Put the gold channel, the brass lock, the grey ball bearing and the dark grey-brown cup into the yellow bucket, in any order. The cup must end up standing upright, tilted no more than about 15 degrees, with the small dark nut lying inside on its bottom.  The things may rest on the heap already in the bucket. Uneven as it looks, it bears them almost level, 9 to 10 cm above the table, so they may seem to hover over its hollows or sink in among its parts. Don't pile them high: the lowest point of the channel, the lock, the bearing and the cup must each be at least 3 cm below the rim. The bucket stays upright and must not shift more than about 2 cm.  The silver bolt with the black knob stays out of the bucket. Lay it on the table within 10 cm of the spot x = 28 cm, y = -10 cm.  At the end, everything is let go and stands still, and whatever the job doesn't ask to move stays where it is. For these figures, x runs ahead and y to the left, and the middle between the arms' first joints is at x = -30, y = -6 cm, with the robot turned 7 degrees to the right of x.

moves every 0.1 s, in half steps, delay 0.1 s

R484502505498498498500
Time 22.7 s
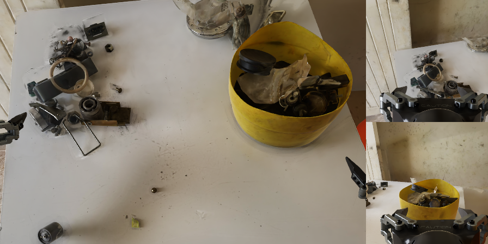C559 R587664339466527590594500535102e617666186 L424663356515559580599498483101e377615212

R465502510496498498500
R433500518494494496492e553478541
R410500522490492493492e574472565
R390506525487488491488
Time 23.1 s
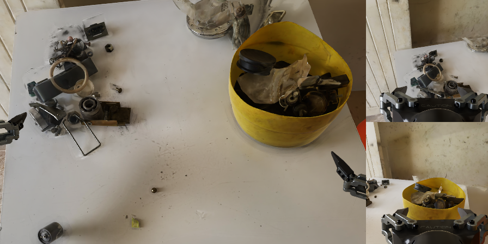C559 R579665342466532589593500536098e623664193 L424663356515559580599498483101e377615212

R378502528488488493492
R374498532488488493488e600432661
R374504528487488489492e584420686
R378504530489488489488
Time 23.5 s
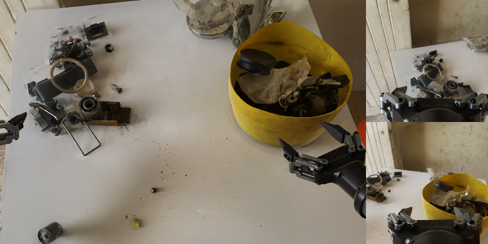C559 R555666348462543582591500542084e638657220 L424663356515559580599498483101e377615212

R380504534489488489492
R383508537489488489490e480458689
R383512539489488489494e458458682
R381516541489490489494
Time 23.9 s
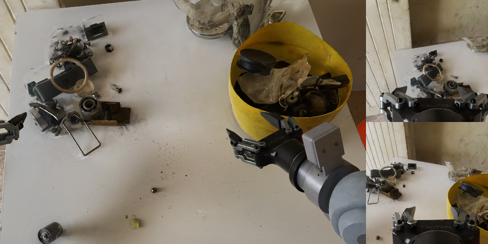C559 R528670354459555573587499549071e637648261 L424663356515559580599498483101e377615212

R385520541491490489500
R387530537489490491500
R393538537487492491500
R395544537487492491500e409470600
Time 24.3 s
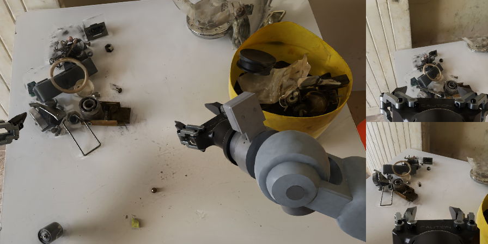C559 R507675360458562566583498555068e623645286 L424663356515559580599498483101e377615212

R397546540489492489500e406466588
R397546540489494489500
R395546537487494491500
R399548538487492491500e396452561
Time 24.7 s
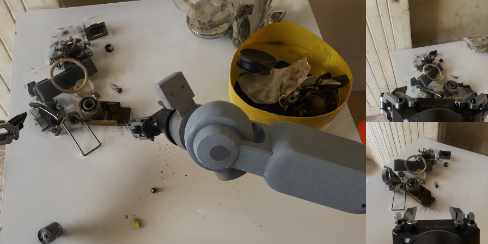C559 R484684366458571557580499561068e603640303 L424663356515559580599498483101e377615212

R403546540487494491500e394440555
R419540539491496491500
R430534536493496492500
R454526525494498494500e436456522
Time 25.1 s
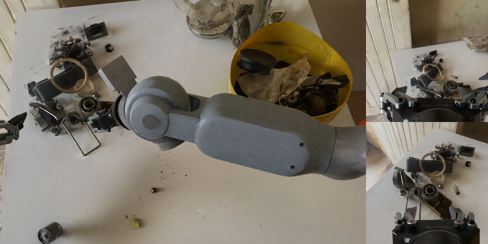C559 R464693372459578548576501565068e583632313 L424663356515559580599498483101e377615212

R471514520496500496500e457456515
R491506515
R497502508
hold
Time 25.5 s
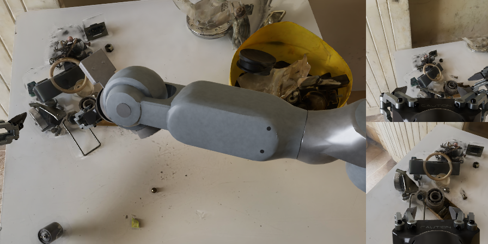C559 R459695374460580545575500566068e574626316 L424663356515559580599498483101e377615212

hold
hold
R493510512
R487518521
R486526531e470476506
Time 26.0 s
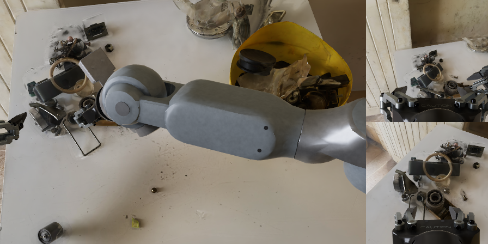C559 R457697376460580545575501566068e572625316 L424663356515559580599498483101e377615212

R486534535e464470506
R490532537
R490532529
R491530519e472488502
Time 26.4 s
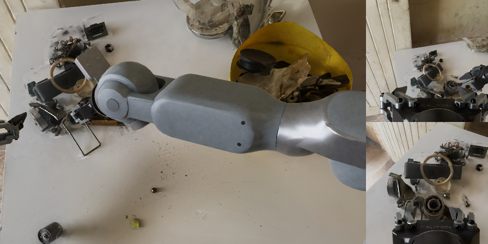C559 R454702382460580545575501566068e566623317 L424663356515559580599498483101e377615212

R491526515e474480502
R499512514502500498460
R502504506502500498460
R502500502500500500460
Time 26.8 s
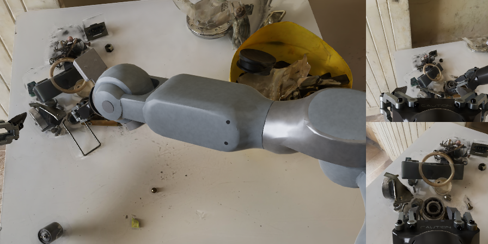C559 R452706384460580545575500566052e562621317 L424663356515559580599498483101e377615212

R500498502500500500460
R500500502500500500460
R502500502500500500460
R502500500
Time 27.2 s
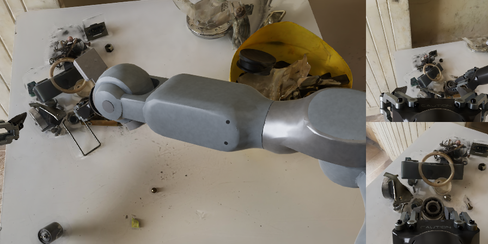C559 R452707384460580545575501566046e562621317 L424663356515559580599498483101e377615212

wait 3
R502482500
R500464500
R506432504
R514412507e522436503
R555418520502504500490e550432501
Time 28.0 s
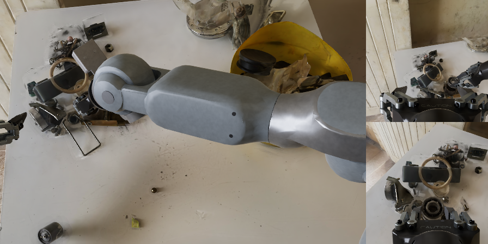C559 R454698384460580544575501566046e565617317 L424663356515559580599498483101e377615212

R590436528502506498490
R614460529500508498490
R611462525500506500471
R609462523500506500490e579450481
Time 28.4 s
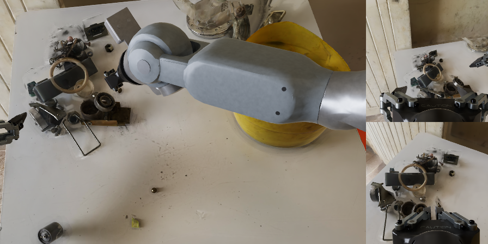C559 R472686390463580547579500562005e578607317 L424663356515559580599498483101e377615212

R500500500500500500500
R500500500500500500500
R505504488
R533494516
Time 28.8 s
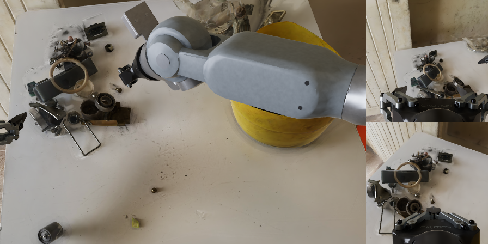C559 R479684391463580547579501561000e583602316 L424663356515559580599498483101e377615212

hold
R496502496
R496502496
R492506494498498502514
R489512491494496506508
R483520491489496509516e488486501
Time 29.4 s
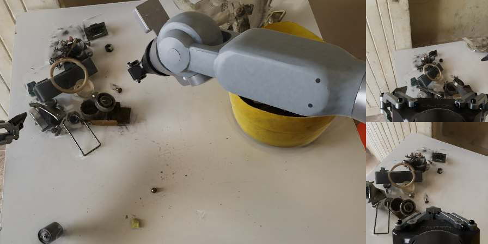C559 R480684391462580546579503561005e585602315 L424663356515559580599498483101e377615212

R480524493487496511510e484484501
R478530493485494513524
R475536488483494517519
R475542488481494517529
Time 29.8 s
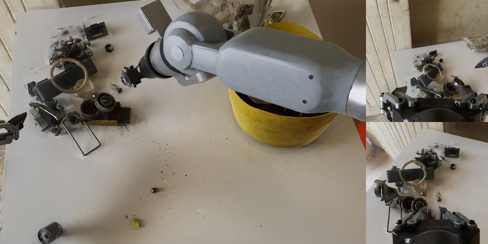C559 R475689388452580536575517564027e583602316 L424663356515559580599498483101e377615212

R471538486481492517520e476514506
R476530492485494515523e474504504
R486526497489496509514
R490518499492498507512
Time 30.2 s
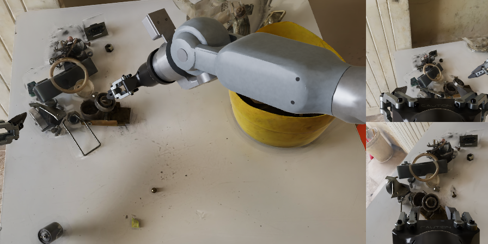C559 R469696385441577523569533565056e580605316 L424663356515559580599498483101e377615212

R492516497494498506506
R498508500e488494501
R500504500e490488501
hold
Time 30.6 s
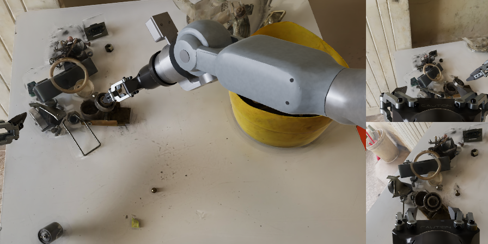C559 R468698384438576519567538564065e578607317 L424663356515559580599498483101e377615212

hold
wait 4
R488514503
R478528507504502502500
R474540506
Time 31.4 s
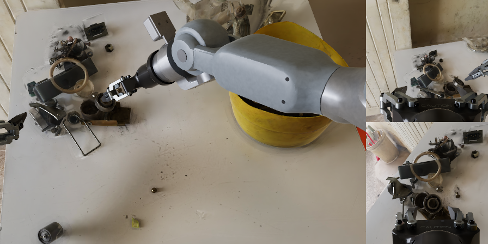C559 R466699385438576520567538564065e576607317 L424663356515559580599498483101e377615212

R478544507
R477534509
R481528509
R492516505500502500460
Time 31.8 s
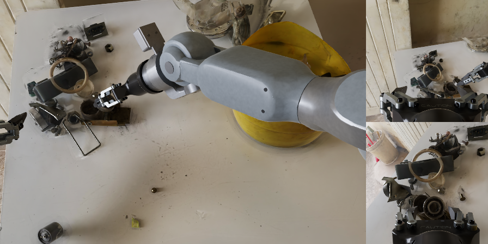C559 R461706386437575521567538564065e570612318 L424663356515559580599498483101e377615212

R500508502500500500460
R502502502500500498460
R504502502500500498460
R500500500500500500460
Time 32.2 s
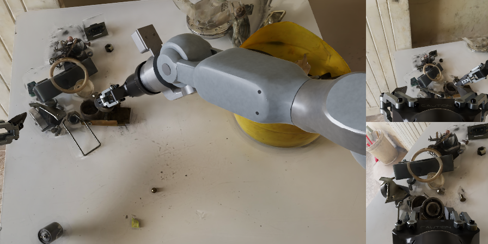C559 R460708387438575521567538564047e569614318 L424663356515559580599498483101e377615212

R502500500500500500460
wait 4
R502482500
R500464500
R508432505
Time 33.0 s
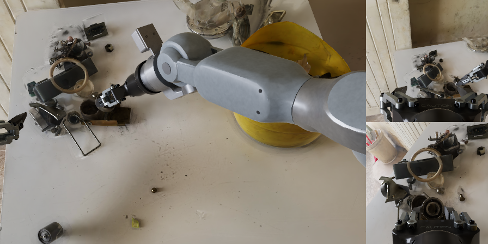C559 R461706387438576521567537564047e570612318 L424663356515559580599498483101e377615212

R516412505502502500490
R557416518502504496490
R587430520502504494490
R608444529503506492490
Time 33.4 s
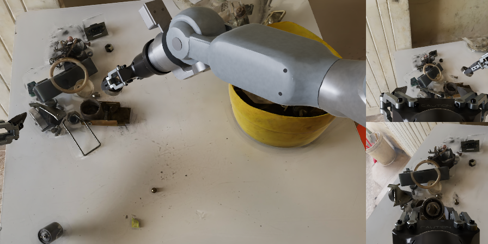C559 R469691389440577523569535563047e577603317 L424663356515559580599498483101e377615212

R611450525503506492490
R609452525503506492490
R610452527503506490490e548444475
R610458527503506490490e534434474
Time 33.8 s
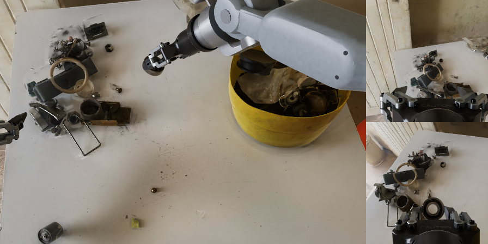C559 R492681395446580527574530560047e590594312 L424663356515559580599498483101e377615212

R616462529505506488490
R622476532505510486490
R622484532505510484490e516448475
R620492528503510484490e512454477
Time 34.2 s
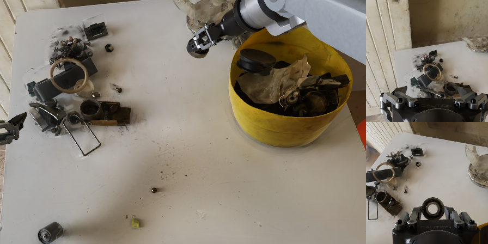C559 R516675401455583532580522557047e597583307 L424663356515559580599498483101e377615212

R624494532505512482490
R626496534505514482490
R626498534505514482490
R616500533505512484490
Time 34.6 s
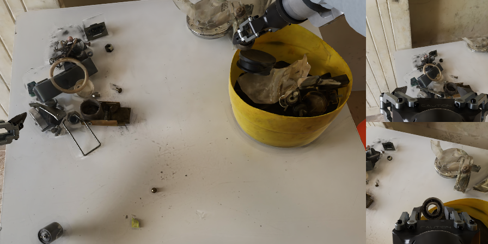C559 R541675407468587537586510550047e600577304 L424663356515559580599498483101e377615212

R606504529505510486490
R577524521505508490490
R551542515502506494490e486502507
R524564506e473508516
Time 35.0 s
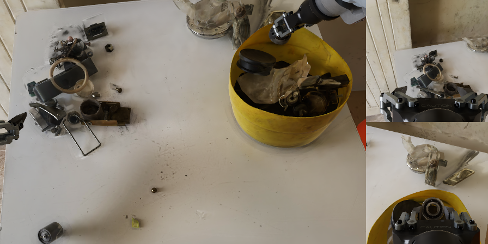C559 R560679412477588542590502544047e601577303 L424663356515559580599498483101e377615212

R512568503
R502556500
R502542500
R500518502502500498514e486500507
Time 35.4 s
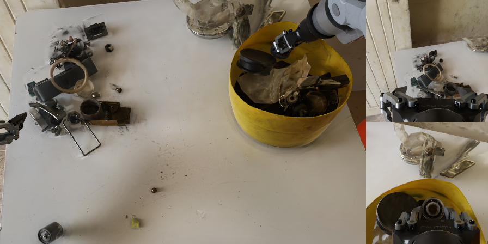C559 R562690412479588542590501544047e599580305 L424663356515559580599498483101e377615212

R500504502500500498511e486494503
R498498500500500498509
hold
hold
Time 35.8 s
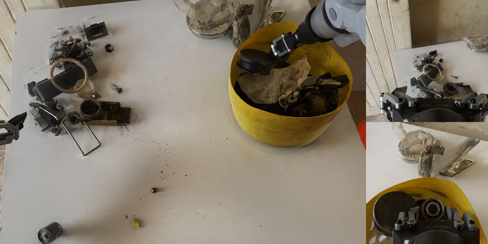C559 R562691413480588542590499544056e597580306 L424663356515559580599498483101e377615212

hold
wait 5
R500480500
R500462500
R492430499
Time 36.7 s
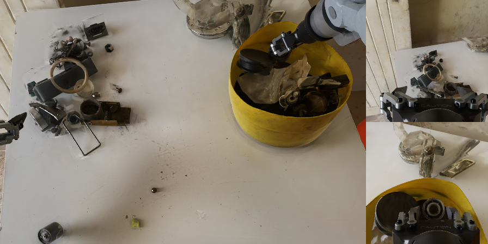C559 R562689413480588542590499544056e597578305 L424663356515559580599498483101e377615212

R484412493502500502500
R437432480508498505494e486440475
R400466462510500505494e479448479
R381500442506496502489
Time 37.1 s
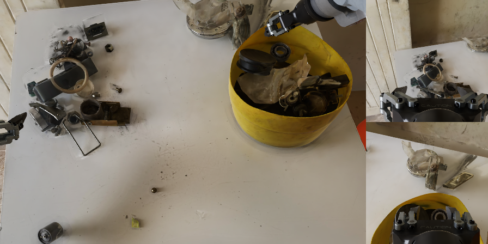C559 R554674411478586547590500543053e596569301 L424663356515559580599498483101e377615212

R377504442508496505492
R377504446510498507489
R373506442510496507493
R377514444508496505491
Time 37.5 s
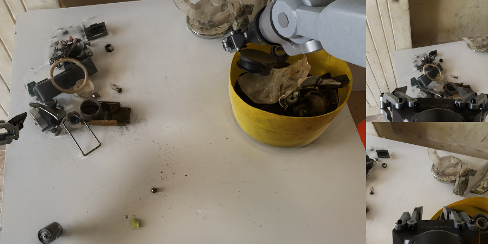C559 R529674402475581553590500543041e592565300 L424663356515559580599498483101e377615212

R377520444508498505494e481524523
R383538448508498505494e484546533
R383554446506496504500
R391568449504498502500
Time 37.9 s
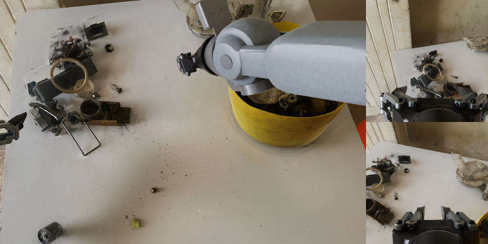C559 R506678393472576559590500543033e586569304 L424663356515559580599498483101e377615212

R393572451504498504500e459578545
R401578456504498502500e465596546
R399582453502498504500
R408568462504498504500
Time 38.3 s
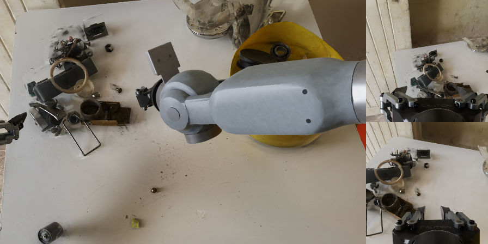C559 R484692384470573562590500544032e577583312 L424663356515559580599498483101e377615212

R426558471e462586524
R451540483502500500500e489582517
R465530486500502504500
R482512497
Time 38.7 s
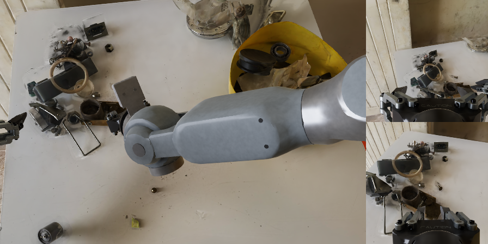C559 R471702378469571563590500544032e569597317 L424663356515559580599498483101e377615212

R494506500
R500500504
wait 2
R495512516
R490526525
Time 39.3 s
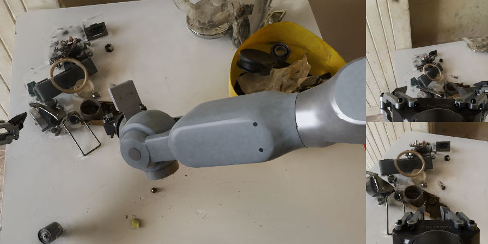C559 R469704379468571563590501544032e568601317 L424663356515559580599498483101e377615212

R488536531e496556506
R490538531e500566504
R492534528
R492526526
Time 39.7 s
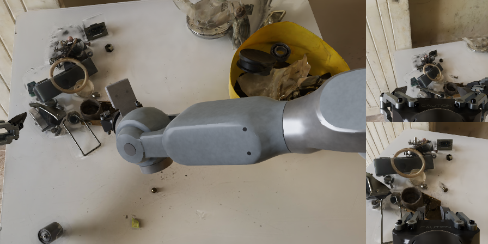C559 R467710384468571563590501544032e566608318 L424663356515559580599498483101e377615212

R493514514500500498468
R500506504500498498468e506520500
R502502500500498500480e512516501
R504504500500502502484
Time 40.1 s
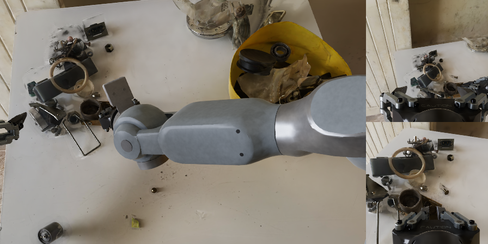C559 R465712386468571563589500545017e565612318 L424663356515559580599498483101e377615212

R500502498500500500484
R500502496500500500484
R500502496
R500502496
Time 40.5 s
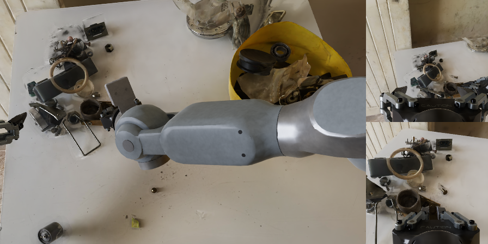C559 R466712386468570564590500544017e566613318 L424663356515559580599498483101e377615212

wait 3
R500486500498498498490
R500470500
R498460502502488502490e534496500
R498466500502480502490e546502499
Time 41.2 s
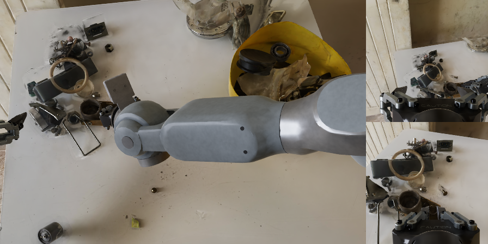C559 R465708386467571563588500547017e567611318 L424663356515559580599498483101e377615212

R502478498498480502490
R492476497500478502490
R492478501502478500490
R496488502500478500490e522506497
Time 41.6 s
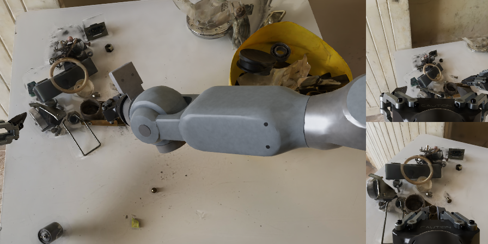C559 R464703386457570557580501560017e574610317 L424663356515559580599498483101e377615212

R492492503500478500490e522514497
R492492505500478502490
R484494503502476502490
R490496507502478500490
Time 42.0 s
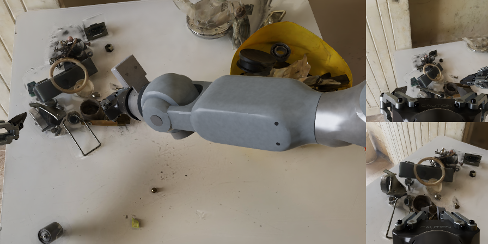C559 R461702384445569547566501575017e577610317 L424663356515559580599498483101e377615212

R490500507500478498490
R486498505502476498490e494510502
R486498507502476500490e494514500
R486500505500478502490
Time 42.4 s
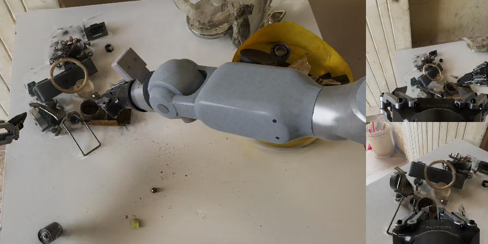C559 R458702384437569536551501586017e575610317 L424663356515559580599498483101e377615212

R486498507502478500490
R484500505502476500490
R485500509502476500490
R489502511502478500490e478522501
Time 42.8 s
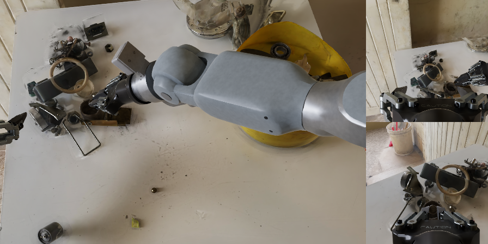C559 R454702383431568524534501594017e572612318 L424663356515559580599498483101e377615212

R491504509502484500490e482526501
R490506507500490502490
R486510503500490500490
R490520505500492500490
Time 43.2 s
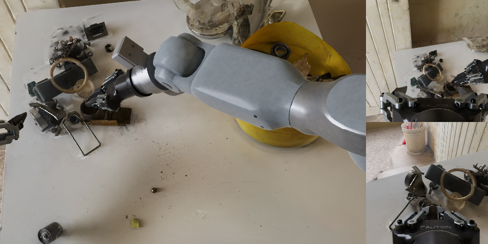C559 R452703384429568518524500597017e568615318 L424663356515559580599498483101e377615212

R494528506e484534497
R498532506e492538497
R494516502498502500514
R496502502500500500507
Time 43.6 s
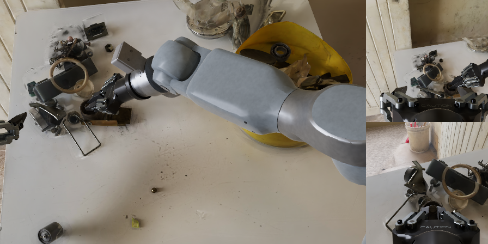C559 R451708384429568516522500598017e565620317 L424663356515559580599498483101e377615212

R498494504500500500505
R500496504
R498496504
R498496502
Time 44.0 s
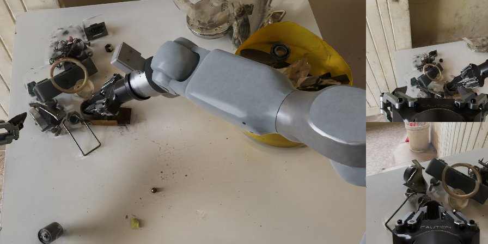C559 R451709385429569516522500598024e565621317 L424663356515559580599498483101e377615212

R498496500
hold
R498496502
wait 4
R504484498
R512472497500502500500
R512476497500510500500
R506488494498514500500
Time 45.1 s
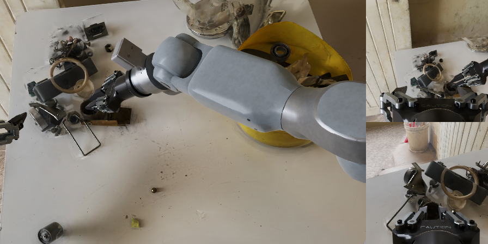C559 R452705385430569518524500597024e567619317 L424663356515559580599498483101e377615212

R499494484496516498507e528510498
R501494488498522496507e526512498
R499494484496526498512
R499498480496530498508
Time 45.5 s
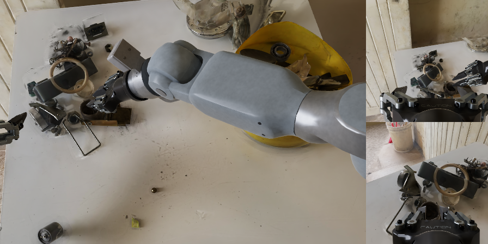C559 R453703385435571528540500592031e572620317 L424663356515559580599498483101e377615212

R499498482496532496512
R497498478494532496508
R497496482494532496512
R495498480496532496508e482496503
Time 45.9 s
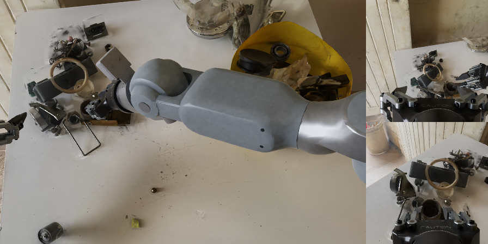C559 R455703383448574543564501576045e573622317 L424663356515559580599498483101e377615212

R495498482496532498512e476490502
R501498484498530494508
R501498488498526496509
R493496486496522498506
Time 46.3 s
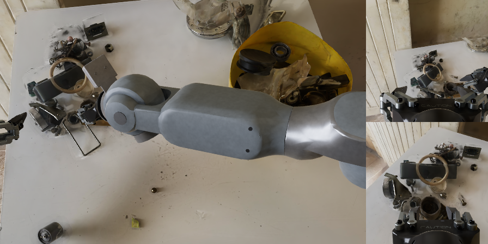C559 R456702381460576551579500561056e569623317 L424663356515559580599498483101e377615212

R499500492496516498505
R496498496498510500500
R502502500500506500500e492488501
Re494486502
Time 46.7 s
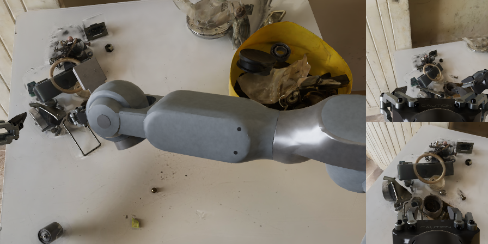C559 R455702380467578553585501553062e566624317 L424663356515559580599498483101e377615212

hold
hold
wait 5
R500500502500496500500
R500502502500490500500
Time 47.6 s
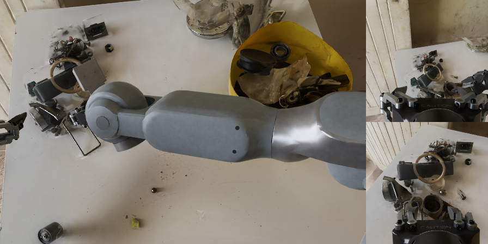C559 R454702379466578553584501554062e566622317 L424663356515559580599498483101e377615212

R505504508502484500500
R509506513502482500500
R511506513502482500500
R509506513502480500500e512470503
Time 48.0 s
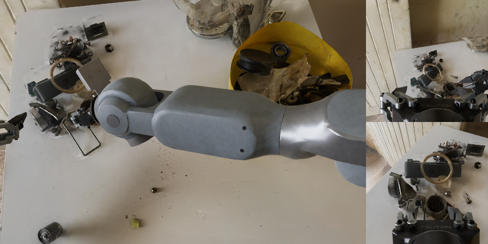C559 R454703379459577549577501564062e568621317 L424663356515559580599498483101e377615212

R511506513502480498500e508466503
R513502519504482498500
R511506517502482500500
R511508515500482500500
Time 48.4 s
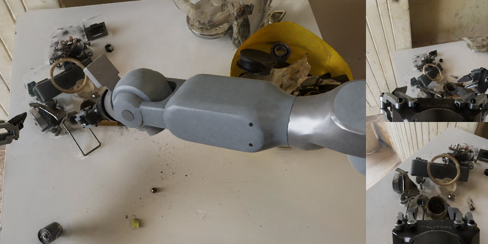C559 R453704380451576542566501575062e570616317 L424663356515559580599498483101e377615212

R511508515502482498500
R511506517502480498500e496480502
R507508516502482500500e492482501
R507506520504486500500
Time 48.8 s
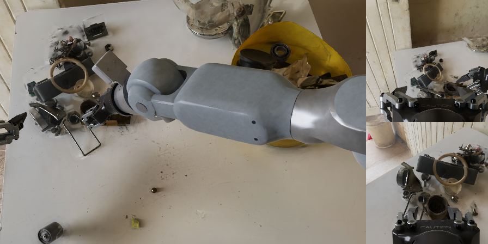C559 R454705381444576533552501585062e569614318 L424663356515559580599498483101e377615212

R501510514502488500500
R499512514502488500500
R493518516502494498500
R491526517
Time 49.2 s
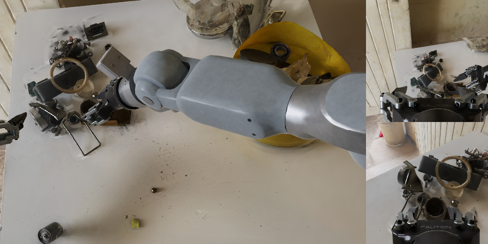C559 R453707383441575530545500589062e567613318 L424663356515559580599498483101e377615212

R493516510500500500460
R503508508500500500460
R506502506500502500460
R506502506500502500460
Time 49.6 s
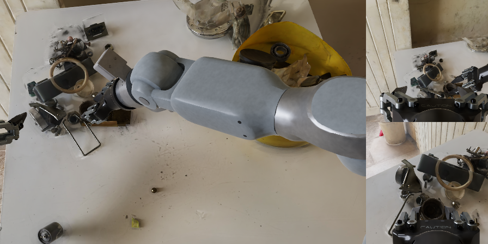C559 R451709384441575529544500590049e564615318 L424663356515559580599498483101e377615212

R506502504500502500460
R504502504500500500460
R504502504
R506502504
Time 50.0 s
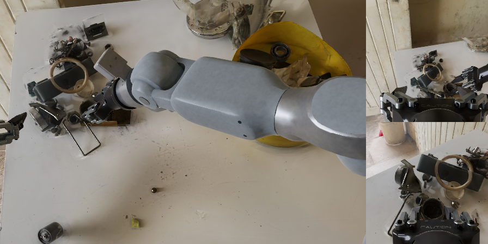C559 R451709384441575529544500590049e564615318 L424663356515559580599498483101e377615212

R506502504
R506502504
R506502504
R506502504
R504502502
R502502502
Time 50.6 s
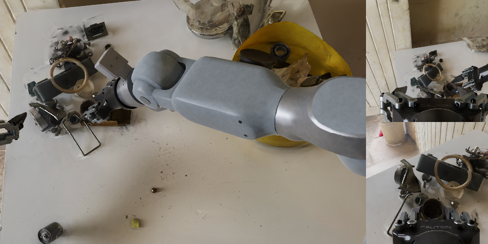C559 R452709384441575529544500590049e565614318 L424663356515559580599498483101e377615212

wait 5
R500484502
R498464502
R494436504
R486416505
R516406503500504502490
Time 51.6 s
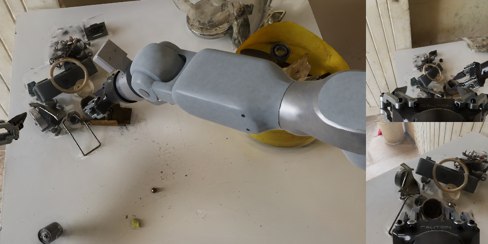C559 R452703385442576529545500589049e567611318 L424663356515559580599498483101e377615212

R548404497500508502490
R582416495500510502490
R597432488500512502490
R605442485500512500490
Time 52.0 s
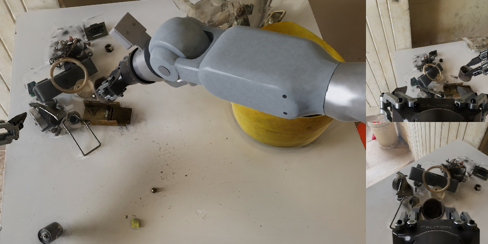C559 R470686386445576534553500585049e582600315 L424663356515559580599498483101e377615212

R601440482498512500490
R599438484498512502490e587444459
R603438487500512502490e583442453
R611446491500516500490
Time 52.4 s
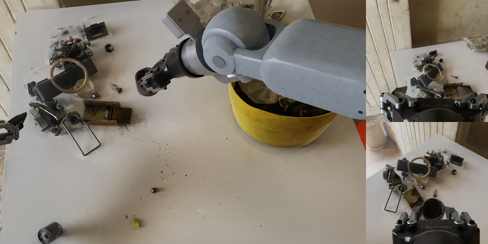C559 R490677384449577538561501579049e600593309 L424663356515559580599498483101e377615212

R613452489500518500490
R613464487498524498490
R613470487498530498490
R607480489498532500490e558474444
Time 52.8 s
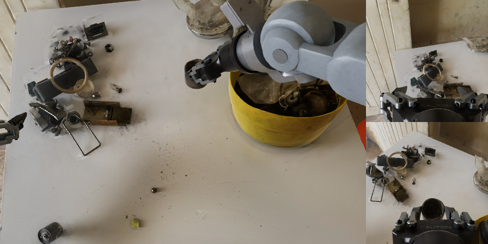C559 R515670383458578546574500567049e616587298 L424663356515559580599498483101e377615212

R607488489498532500490e549474447
R607490491498534498490
R605492493498536498490
R589498494498532500490
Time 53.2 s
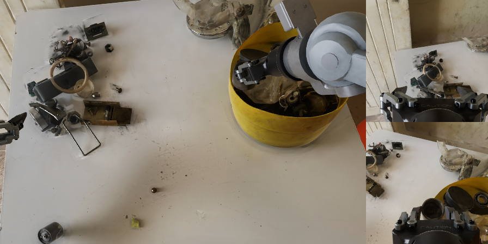C559 R542669382475580554590500543049e628585287 L424663356515559580599498483101e377615212

R581504493498528500490
R554526495498518500490e513496483
R530544498500510500490e502498496
R510560495
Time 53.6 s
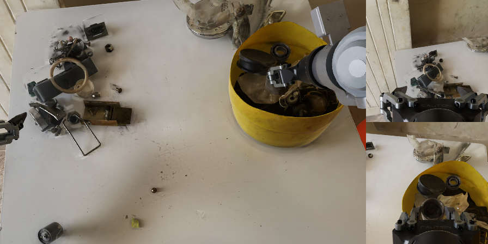C559 R556675381484581556596500528049e632586282 L424663356515559580599498483101e377615212

R498564496
R492554495
R492538497
R494514502502500502514
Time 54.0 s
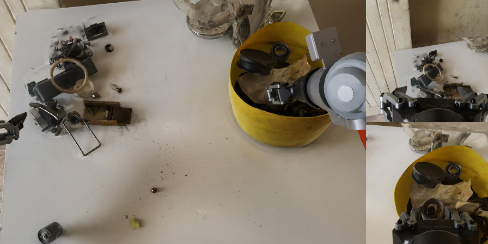C559 R556685380484581556596499528049e631588284 L424663356515559580599498483101e377615212

R496502502500500502512
R496500498500500502510
R496498500
R496498500
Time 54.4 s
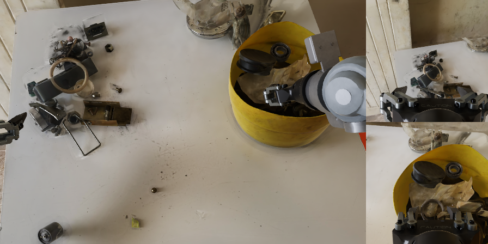C559 R556686381484581557596500528060e631589285 L424663356515559580599498483101e377615212

R496498498
R496498498
R496498498
R494498498
R494498498
R496498500
R496498500
R496498500
R496498500
R496498500
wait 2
R498480500
R498462500
R478442501500502500500
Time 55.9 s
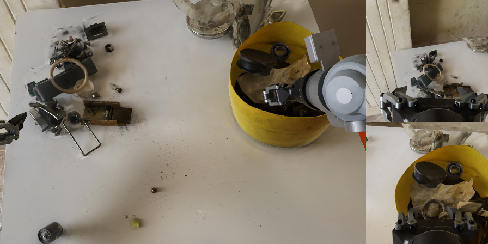C559 R556684381483581556596500528060e630588285 L424663356515559580599498483101e377615212

R456430499500506502500
R412450498500508504500
R386480499498510504500
R372500494496510504500
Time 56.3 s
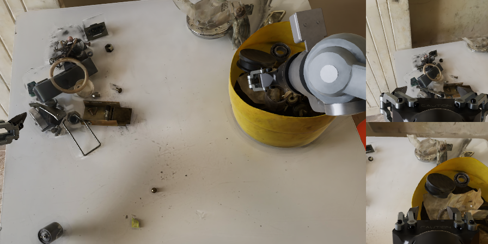C559 R543675380485581556598503522060e624583289 L424663356515559580599498483101e377615212

R378500498498514504500
R378508498498512504500e417536569
R378516498498510504500e420558567
R380538494496512506500
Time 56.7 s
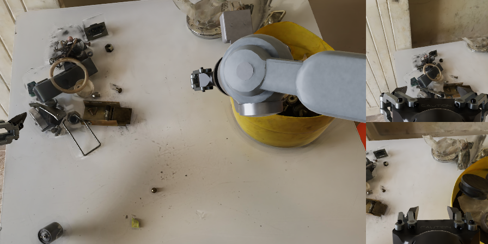C559 R518676379488582556599505513060e606585303 L424663356515559580599498483101e377615212

R382548494498510506500
R394562497498508504500e413584547
R402570500498508502500e417604539
R400578496496508504500
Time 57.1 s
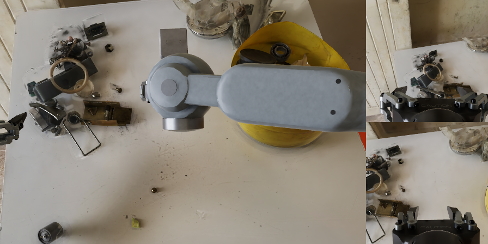C559 R492688378490583555600508506060e585599314 L424663356515559580599498483101e377615212

R400576496498506504500
R418562503500506502500e421582509
R434558502498506502500e434582502
R454544499496506502500
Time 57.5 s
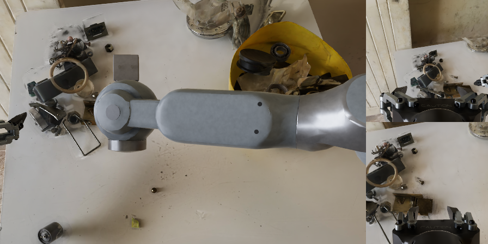C559 R476700376490583555599510503060e570613318 L424663356515559580599498483101e377615212

R468526504
R488508507
R500504504e500514498
R504500504e504512498
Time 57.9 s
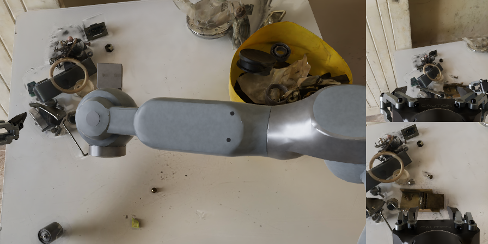C559 R470705376491583554599510501060e563619317 L424663356515559580599498483101e377615212

R504500502
R504498504
R504500504
R504500504
R502500504
hold
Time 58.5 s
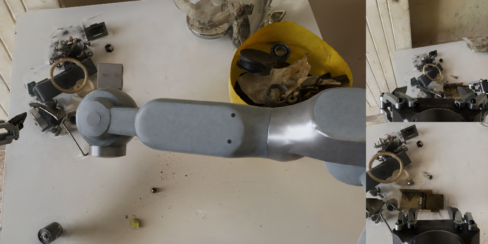C559 R470705376491584554599510501060e563620317 L424663356515559580599498483101e377615212

hold
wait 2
R501514510498502502500
R503528518494502502500
R500540524494502500500
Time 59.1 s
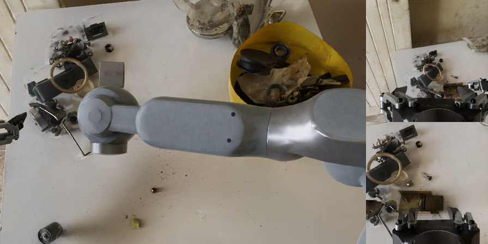C559 R470707378491584553599510500060e563621317 L424663356515559580599498483101e377615212

R496540524
R499538520e488540493
R501534518e493540492
R498520506498500502460
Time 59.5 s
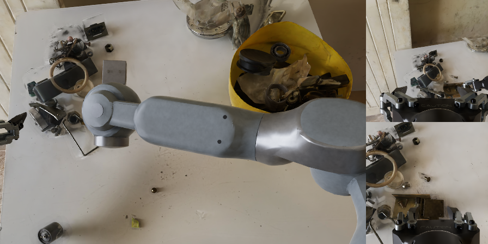C559 R470714383492585552600510500060e560626316 L424663356515559580599498483101e377615212

R496504500498500502460
R498498500500500500460
R500498500500500500460
R498500500500500500460
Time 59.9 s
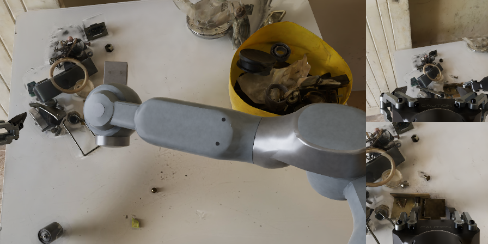C559 R470716383491585551599510500051e560628316 L424663356515559580599498483101e377615212

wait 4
R500480500
R504462500
R504436502
R506424500
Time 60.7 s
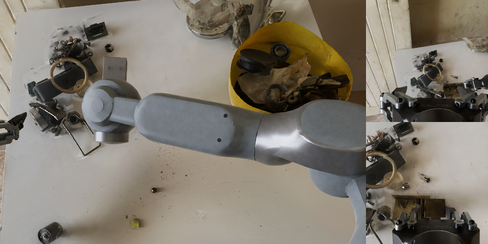C559 R471710383492586551600510499051e562625316 L424663356515559580599498483101e377615212

R528410506e544476505
R554404509502502502490e564474504
R581412515
R591420514500504502490
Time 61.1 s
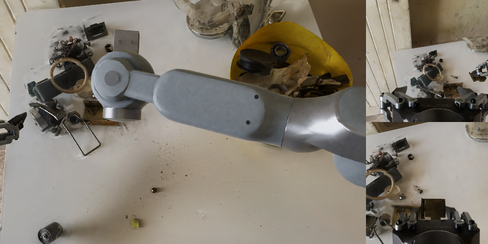C559 R481692385492585551599510498051e573619317 L424663356515559580599498483101e377615212

R601426516
R601426518502504500490
R607436519502506500490
R609446517
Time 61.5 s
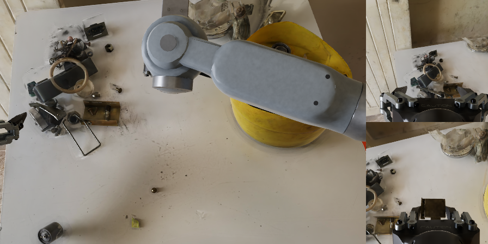C559 R501680388494586551599510494051e589614314 L424663356515559580599498483101e377615212

R619464518500506500490
R621474520502506502490
R619488518502506502490
R623494520500506500490
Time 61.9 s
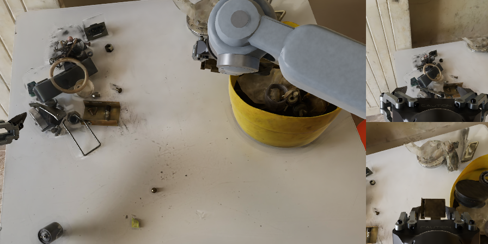C559 R525674392496585552599510490051e606611308 L424663356515559580599498483101e377615212

R621496520500506500490
R623494522502506500490e565508454
R625496520502506500490e561510452
R623498518500508502490
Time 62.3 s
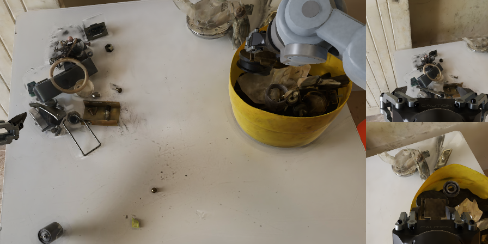C559 R551674397499585552599510487051e620611299 L424663356515559580599498483101e377615212

R617502519500508502490
R609502521500506500490
R577524513
R554544509502504500490
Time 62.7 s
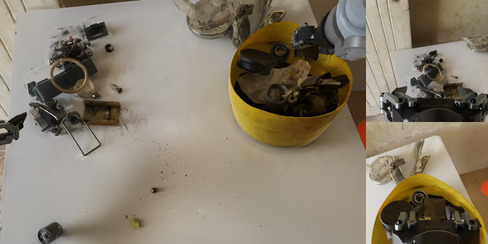C559 R573675400500585552598510483051e629612291 L424663356515559580599498483101e377615212

R526566500
R514572497
R502558496e498504502
R502544498e498496504
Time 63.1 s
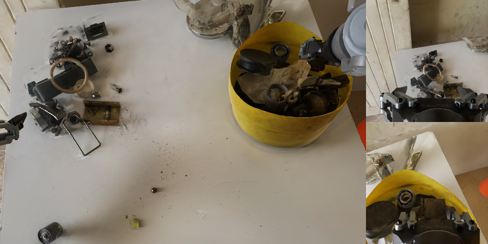C559 R578687401501585553598511482051e631615289 L424663356515559580599498483101e377615212

R502518502500500500514
R502504502500500500511
R500498502500500500509
hold
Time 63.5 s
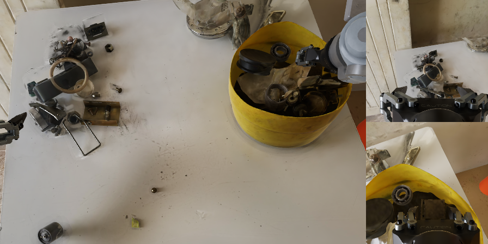C559 R578690401501585552598511482061e630615289 L424663356515559580599498483101e377615212

hold
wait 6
R500480500
R500460500
R488428501
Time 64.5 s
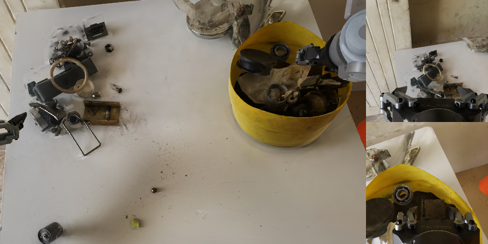C559 R578689401501586552598510482061e630614290 L424663356515559580599498483101e377615212

R474408496
R424430491504496504492
R381464484504492506492
R361492475500490506488
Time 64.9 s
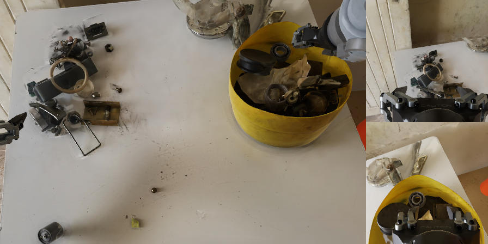C559 R565675399499585552598512483055e627610293 L424663356515559580599498483101e377615212

R365494475502492506492
R367496475502492506489
R367500473500490506492
R369500476500492506489
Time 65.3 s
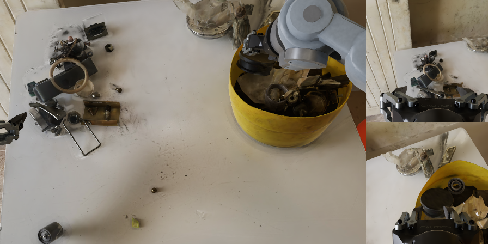C559 R542675395493585552598516487044e618611300 L424663356515559580599498483101e377615212

R369500476502494506492e435530540
R369510476502492506490e431540538
R369522476499492508494
R379538478500494506495
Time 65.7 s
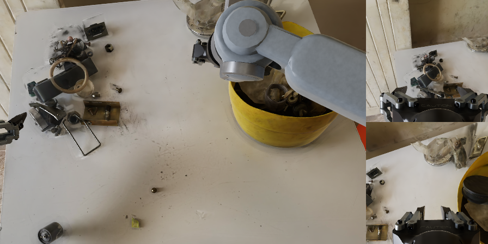C559 R515676390487584552598520493032e605615308 L424663356515559580599498483101e377615212

R385548481502496504500
R389566479500496504500
R393574479
R399578482500496502500e417558511
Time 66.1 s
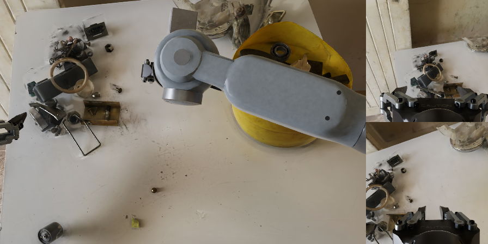C559 R490686386482583552597523496029e589622314 L424663356515559580599498483101e377615212

R397576481500496504500e418562503
R409568482
R421556487500498504500
R448542495
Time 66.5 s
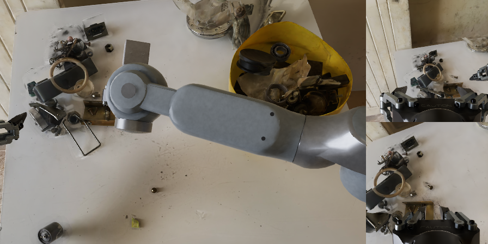C559 R470700382479583552597525499029e573631315 L424663356515559580599498483101e377615212

R470532496
R486512501
R496504500
hold
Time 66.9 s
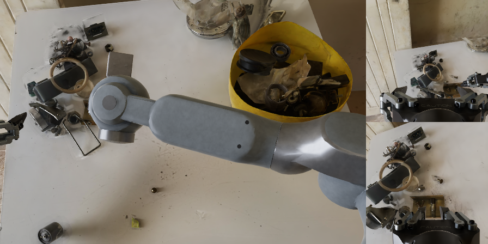C559 R464705381478583552597526500029e566634315 L424663356515559580599498483101e377615212

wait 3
R497516510500498500500
R493532518
R495542522
R491542521
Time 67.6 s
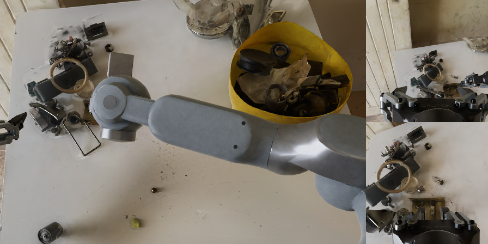C559 R463708383477583552597526501029e565635314 L424663356515559580599498483101e377615212

R493536522
R493532518
R497518510500500500471
R500508502498498500471
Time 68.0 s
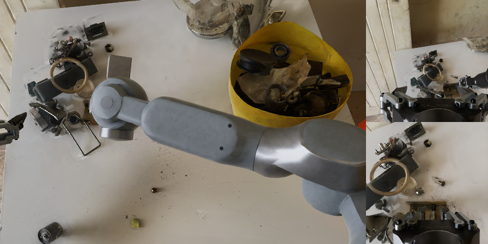C559 R461715387477583552597526500024e561637313 L424663356515559580599498483101e377615212

R500500500500498500482
R502500500500500500489
R500500500500500500489
R498500498500500500489
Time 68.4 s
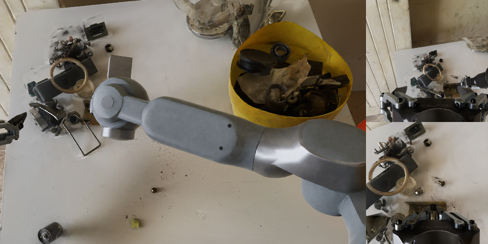C559 R461715387477583551597526501012e561637313 L424663356515559580599498483101e377615212

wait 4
R498482500
R498462500
R496434504
R498420506
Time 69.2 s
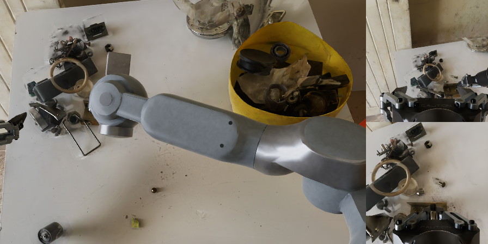C559 R461711387478583551597525501012e562635314 L424663356515559580599498483101e377615212

R520430495500486502490
R545448483500472502490
R568480478500466500490e607496495
R564496468500462500490e605498487
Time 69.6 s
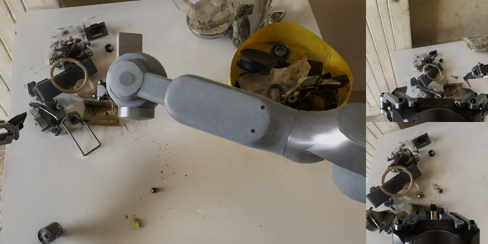C559 R468700386471583548596525513012e573630315 L424663356515559580599498483101e377615212

R564508464500462502490
R568510468500462500490
R568512468500464500490
R564510472500466500490e573458483
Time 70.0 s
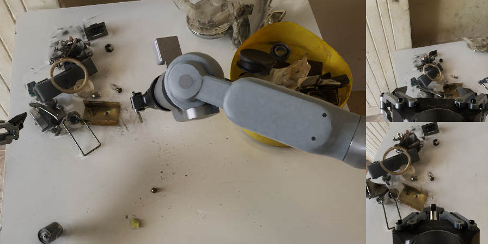C559 R482702379459583538588526540012e592628312 L424663356515559580599498483101e377615212

R554518475500472500490e553454487
R547524485502478498490
R529544488500486498490
R516556493498494500490e500494502
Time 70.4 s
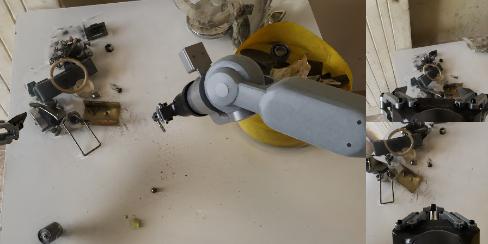C559 R492706375452583530579526556012e603623309 L424663356515559580599498483101e377615212

R506554496e490486507
R508540503
R502516504500500498514
R502506502500500500513
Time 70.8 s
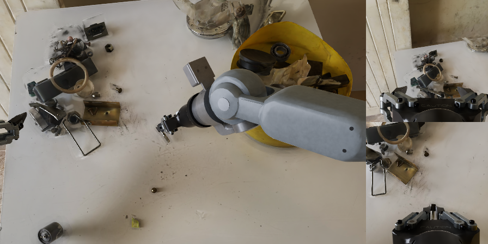C559 R493715374452583528578526557013e602622309 L424663356515559580599498483101e377615212

R500500502500500500510
hold
hold
hold
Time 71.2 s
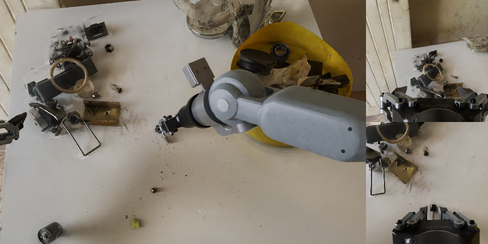C559 R493716374452583528578526557023e602622309 L424663356515559580599498483101e377615212

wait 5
R496480502
R492462503
R475444508506490502505
R465440508510480503505e481440513
R461458512512472503510e471440516
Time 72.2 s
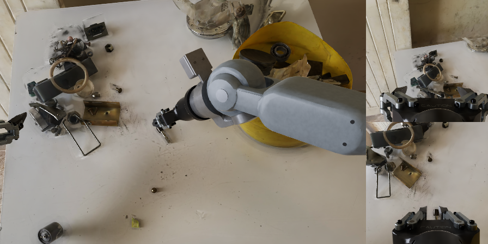C559 R490709375450582527575526561026e600619310 L424663356515559580599498483101e377615212

R469480520516468503508
R473500518514468503512
R471502516514468503509e459474513
R467498518516468503512e453470515
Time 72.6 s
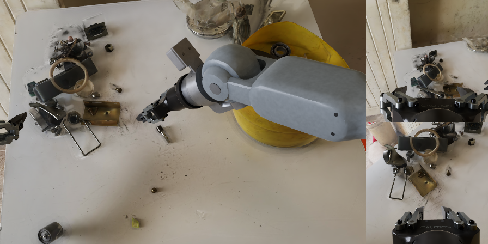C559 R482704377441578522557521579038e594612313 L424663356515559580599498483101e377615212

R473500520516466501509
R473502518514468501512
R473500520516468501508
R469500518516466503512
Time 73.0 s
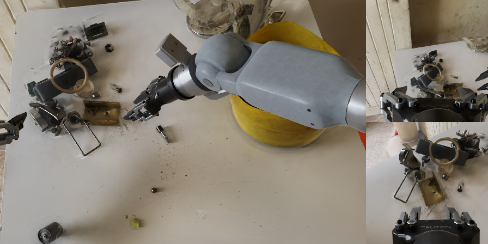C559 R474704380435575513532511594054e583609316 L424663356515559580599498483101e377615212

R471502518514468503509
R477504517512474503510
R479502517510476503506
R487504513508482501506e474526502
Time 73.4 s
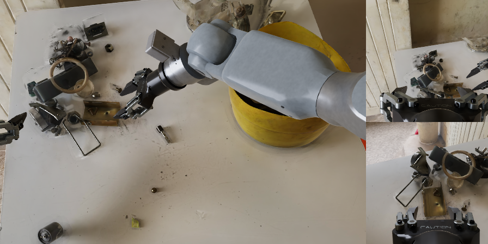C559 R468704382431572505510503599065e574611317 L424663356515559580599498483101e377615212

R493504512506490500500e486524501
R494498504
R496498500
hold
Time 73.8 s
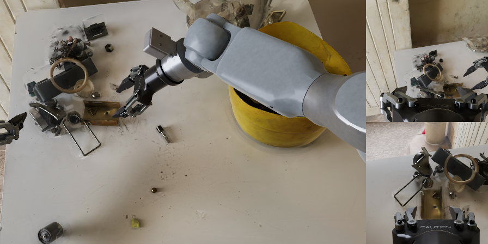C559 R467704384431572504506500600069e571614318 L424663356515559580599498483101e377615212

hold
R488508499
R478518499
R472526496
R472530500500502500500
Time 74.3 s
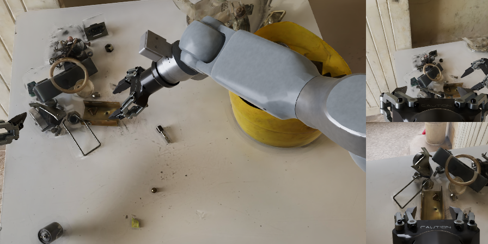C559 R464707383430572503505500600069e568616317 L424663356515559580599498483101e377615212

R472530502
R474528500e474540494
R480522503e480538495
R482518501
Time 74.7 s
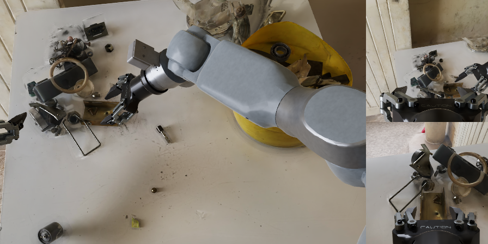C559 R459712383431572504506500600069e563622317 L424663356515559580599498483101e377615212

R490510501500500500460
R496504500500500500460
R500500502500500500460
R500500500500500500460
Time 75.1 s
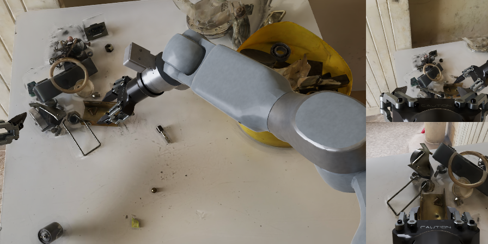C559 R457714384431572504506500600054e561624316 L424663356515559580599498483101e377615212

R500500500500500500460
R500500500500500500460
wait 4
R518498499
R536498498
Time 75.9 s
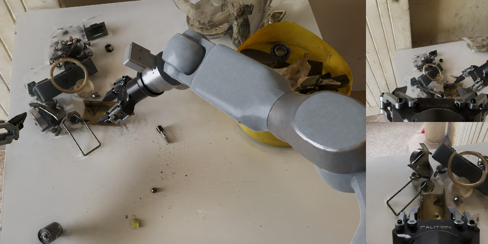C559 R457714384431572504506500600054e562624317 L424663356515559580599498483101e377615212

R548480499
R546464495
R548434495e572468499
R554414495e580462495
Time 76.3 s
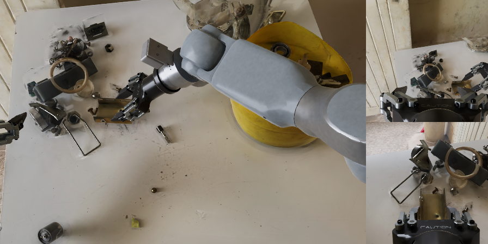C559 R469709383432573504506500600054e574618317 L424663356515559580599498483101e377615212

R566398504
R578402509
R589412520
R593420524
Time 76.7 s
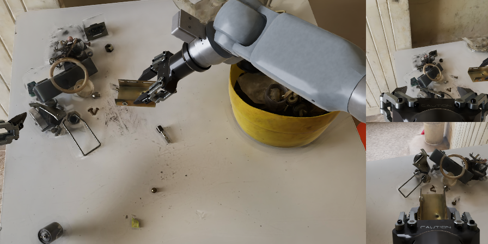C559 R482692385431572504506501600054e587611315 L424663356515559580599498483101e377615212

R599426526e557478482
R604430529e555484479
R606438531
R612448533502504500490
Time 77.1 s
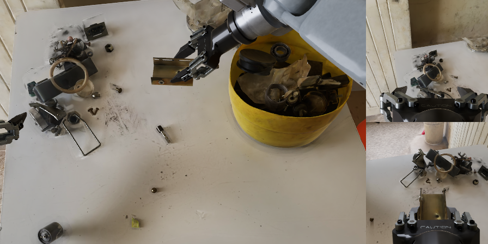C559 R503678389431572503505501600054e598606311 L424663356515559580599498483101e377615212

R622468530502506498490
R627484526500508498490
R629496524500508498490e541512479
R629498524500506498490e535516482
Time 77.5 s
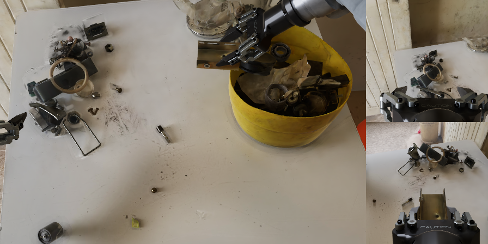C559 R527672394432573506509500600054e607603307 L424663356515559580599498483101e377615212

R615500523500506500490
R605506525500508500490
R575528517500506500490
R554552509
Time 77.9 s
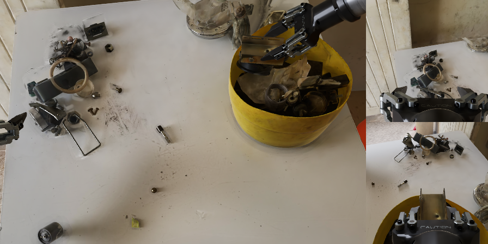C559 R549673399432573508512500599054e611606305 L424663356515559580599498483101e377615212

R524568502
R510570501
R500556498
R502542498
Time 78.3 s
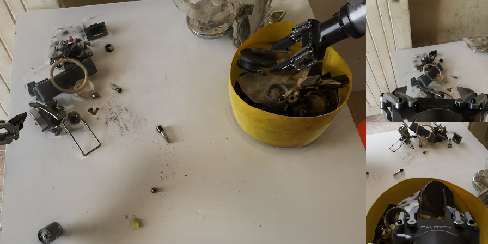C559 R554685399433574509513500599054e611612305 L424663356515559580599498483101e377615212

R502520502500502500514
R498506502500500500510
R498498500500500500508
hold
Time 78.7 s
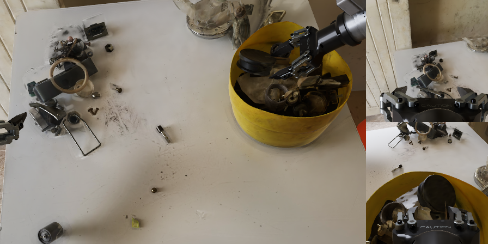C559 R554689399433574509513500599062e610614306 L424663356515559580599498483101e377615212

hold
hold
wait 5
R500484500
R500466500
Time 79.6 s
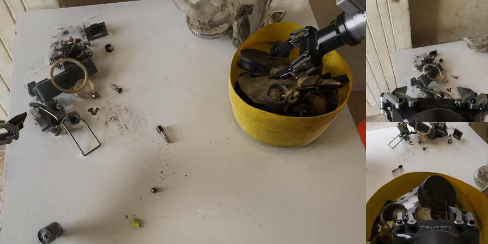C559 R554689399433574509514500599063e610613306 L424663356515559580599498483101e377615212

R502438500
R504420498
R539418484
R570428470
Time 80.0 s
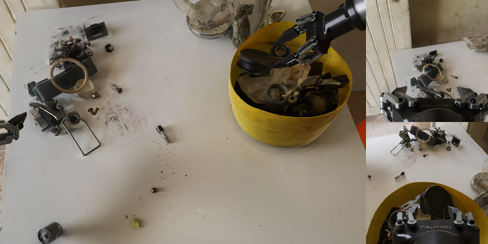C559 R555676398433574509513501599063e613608304 L424663356515559580599498483101e377615212

R597454462
R597470456
R587480459
R574482469
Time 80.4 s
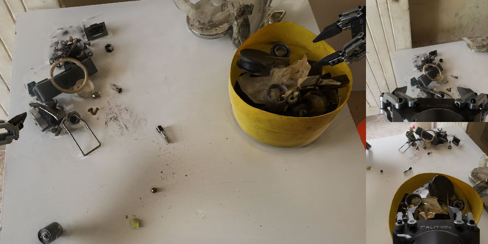C559 R574667391433574509514501599063e624603296 L424663356515559580599498483101e377615212

R548488477
R533492484
R514496493
R504500498
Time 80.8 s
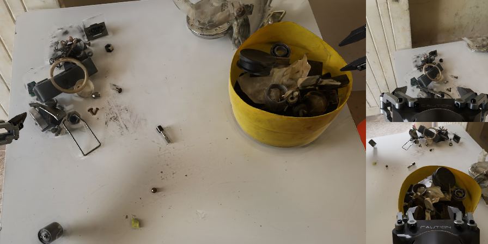C559 R583664387433574509514501599063e628602291 L424663356515559580599498483101e377615212

hold
hold
hold
hold
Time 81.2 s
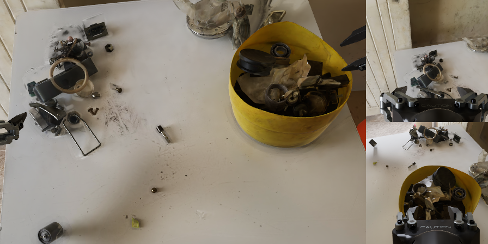C559 R584664386433574509514500599063e628602291 L424663356515559580599498483101e377615212

hold
hold
hold
hold
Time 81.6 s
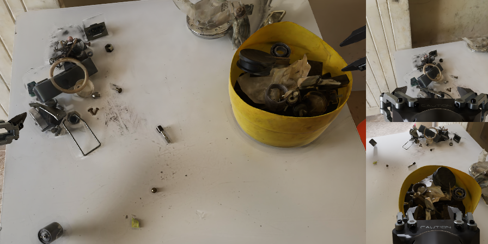C559 R584664386433574509514500599063e628602291 L424663356515559580599498483101e377615212

hold
hold
hold
hold
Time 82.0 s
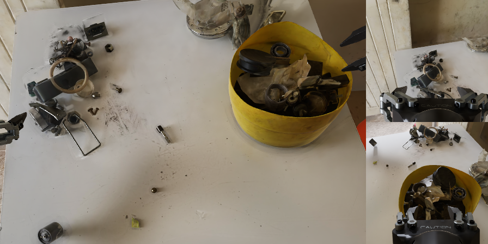C559 R584664386433574509514500599063e628602291 L424663356515559580599498483101e377615212

done
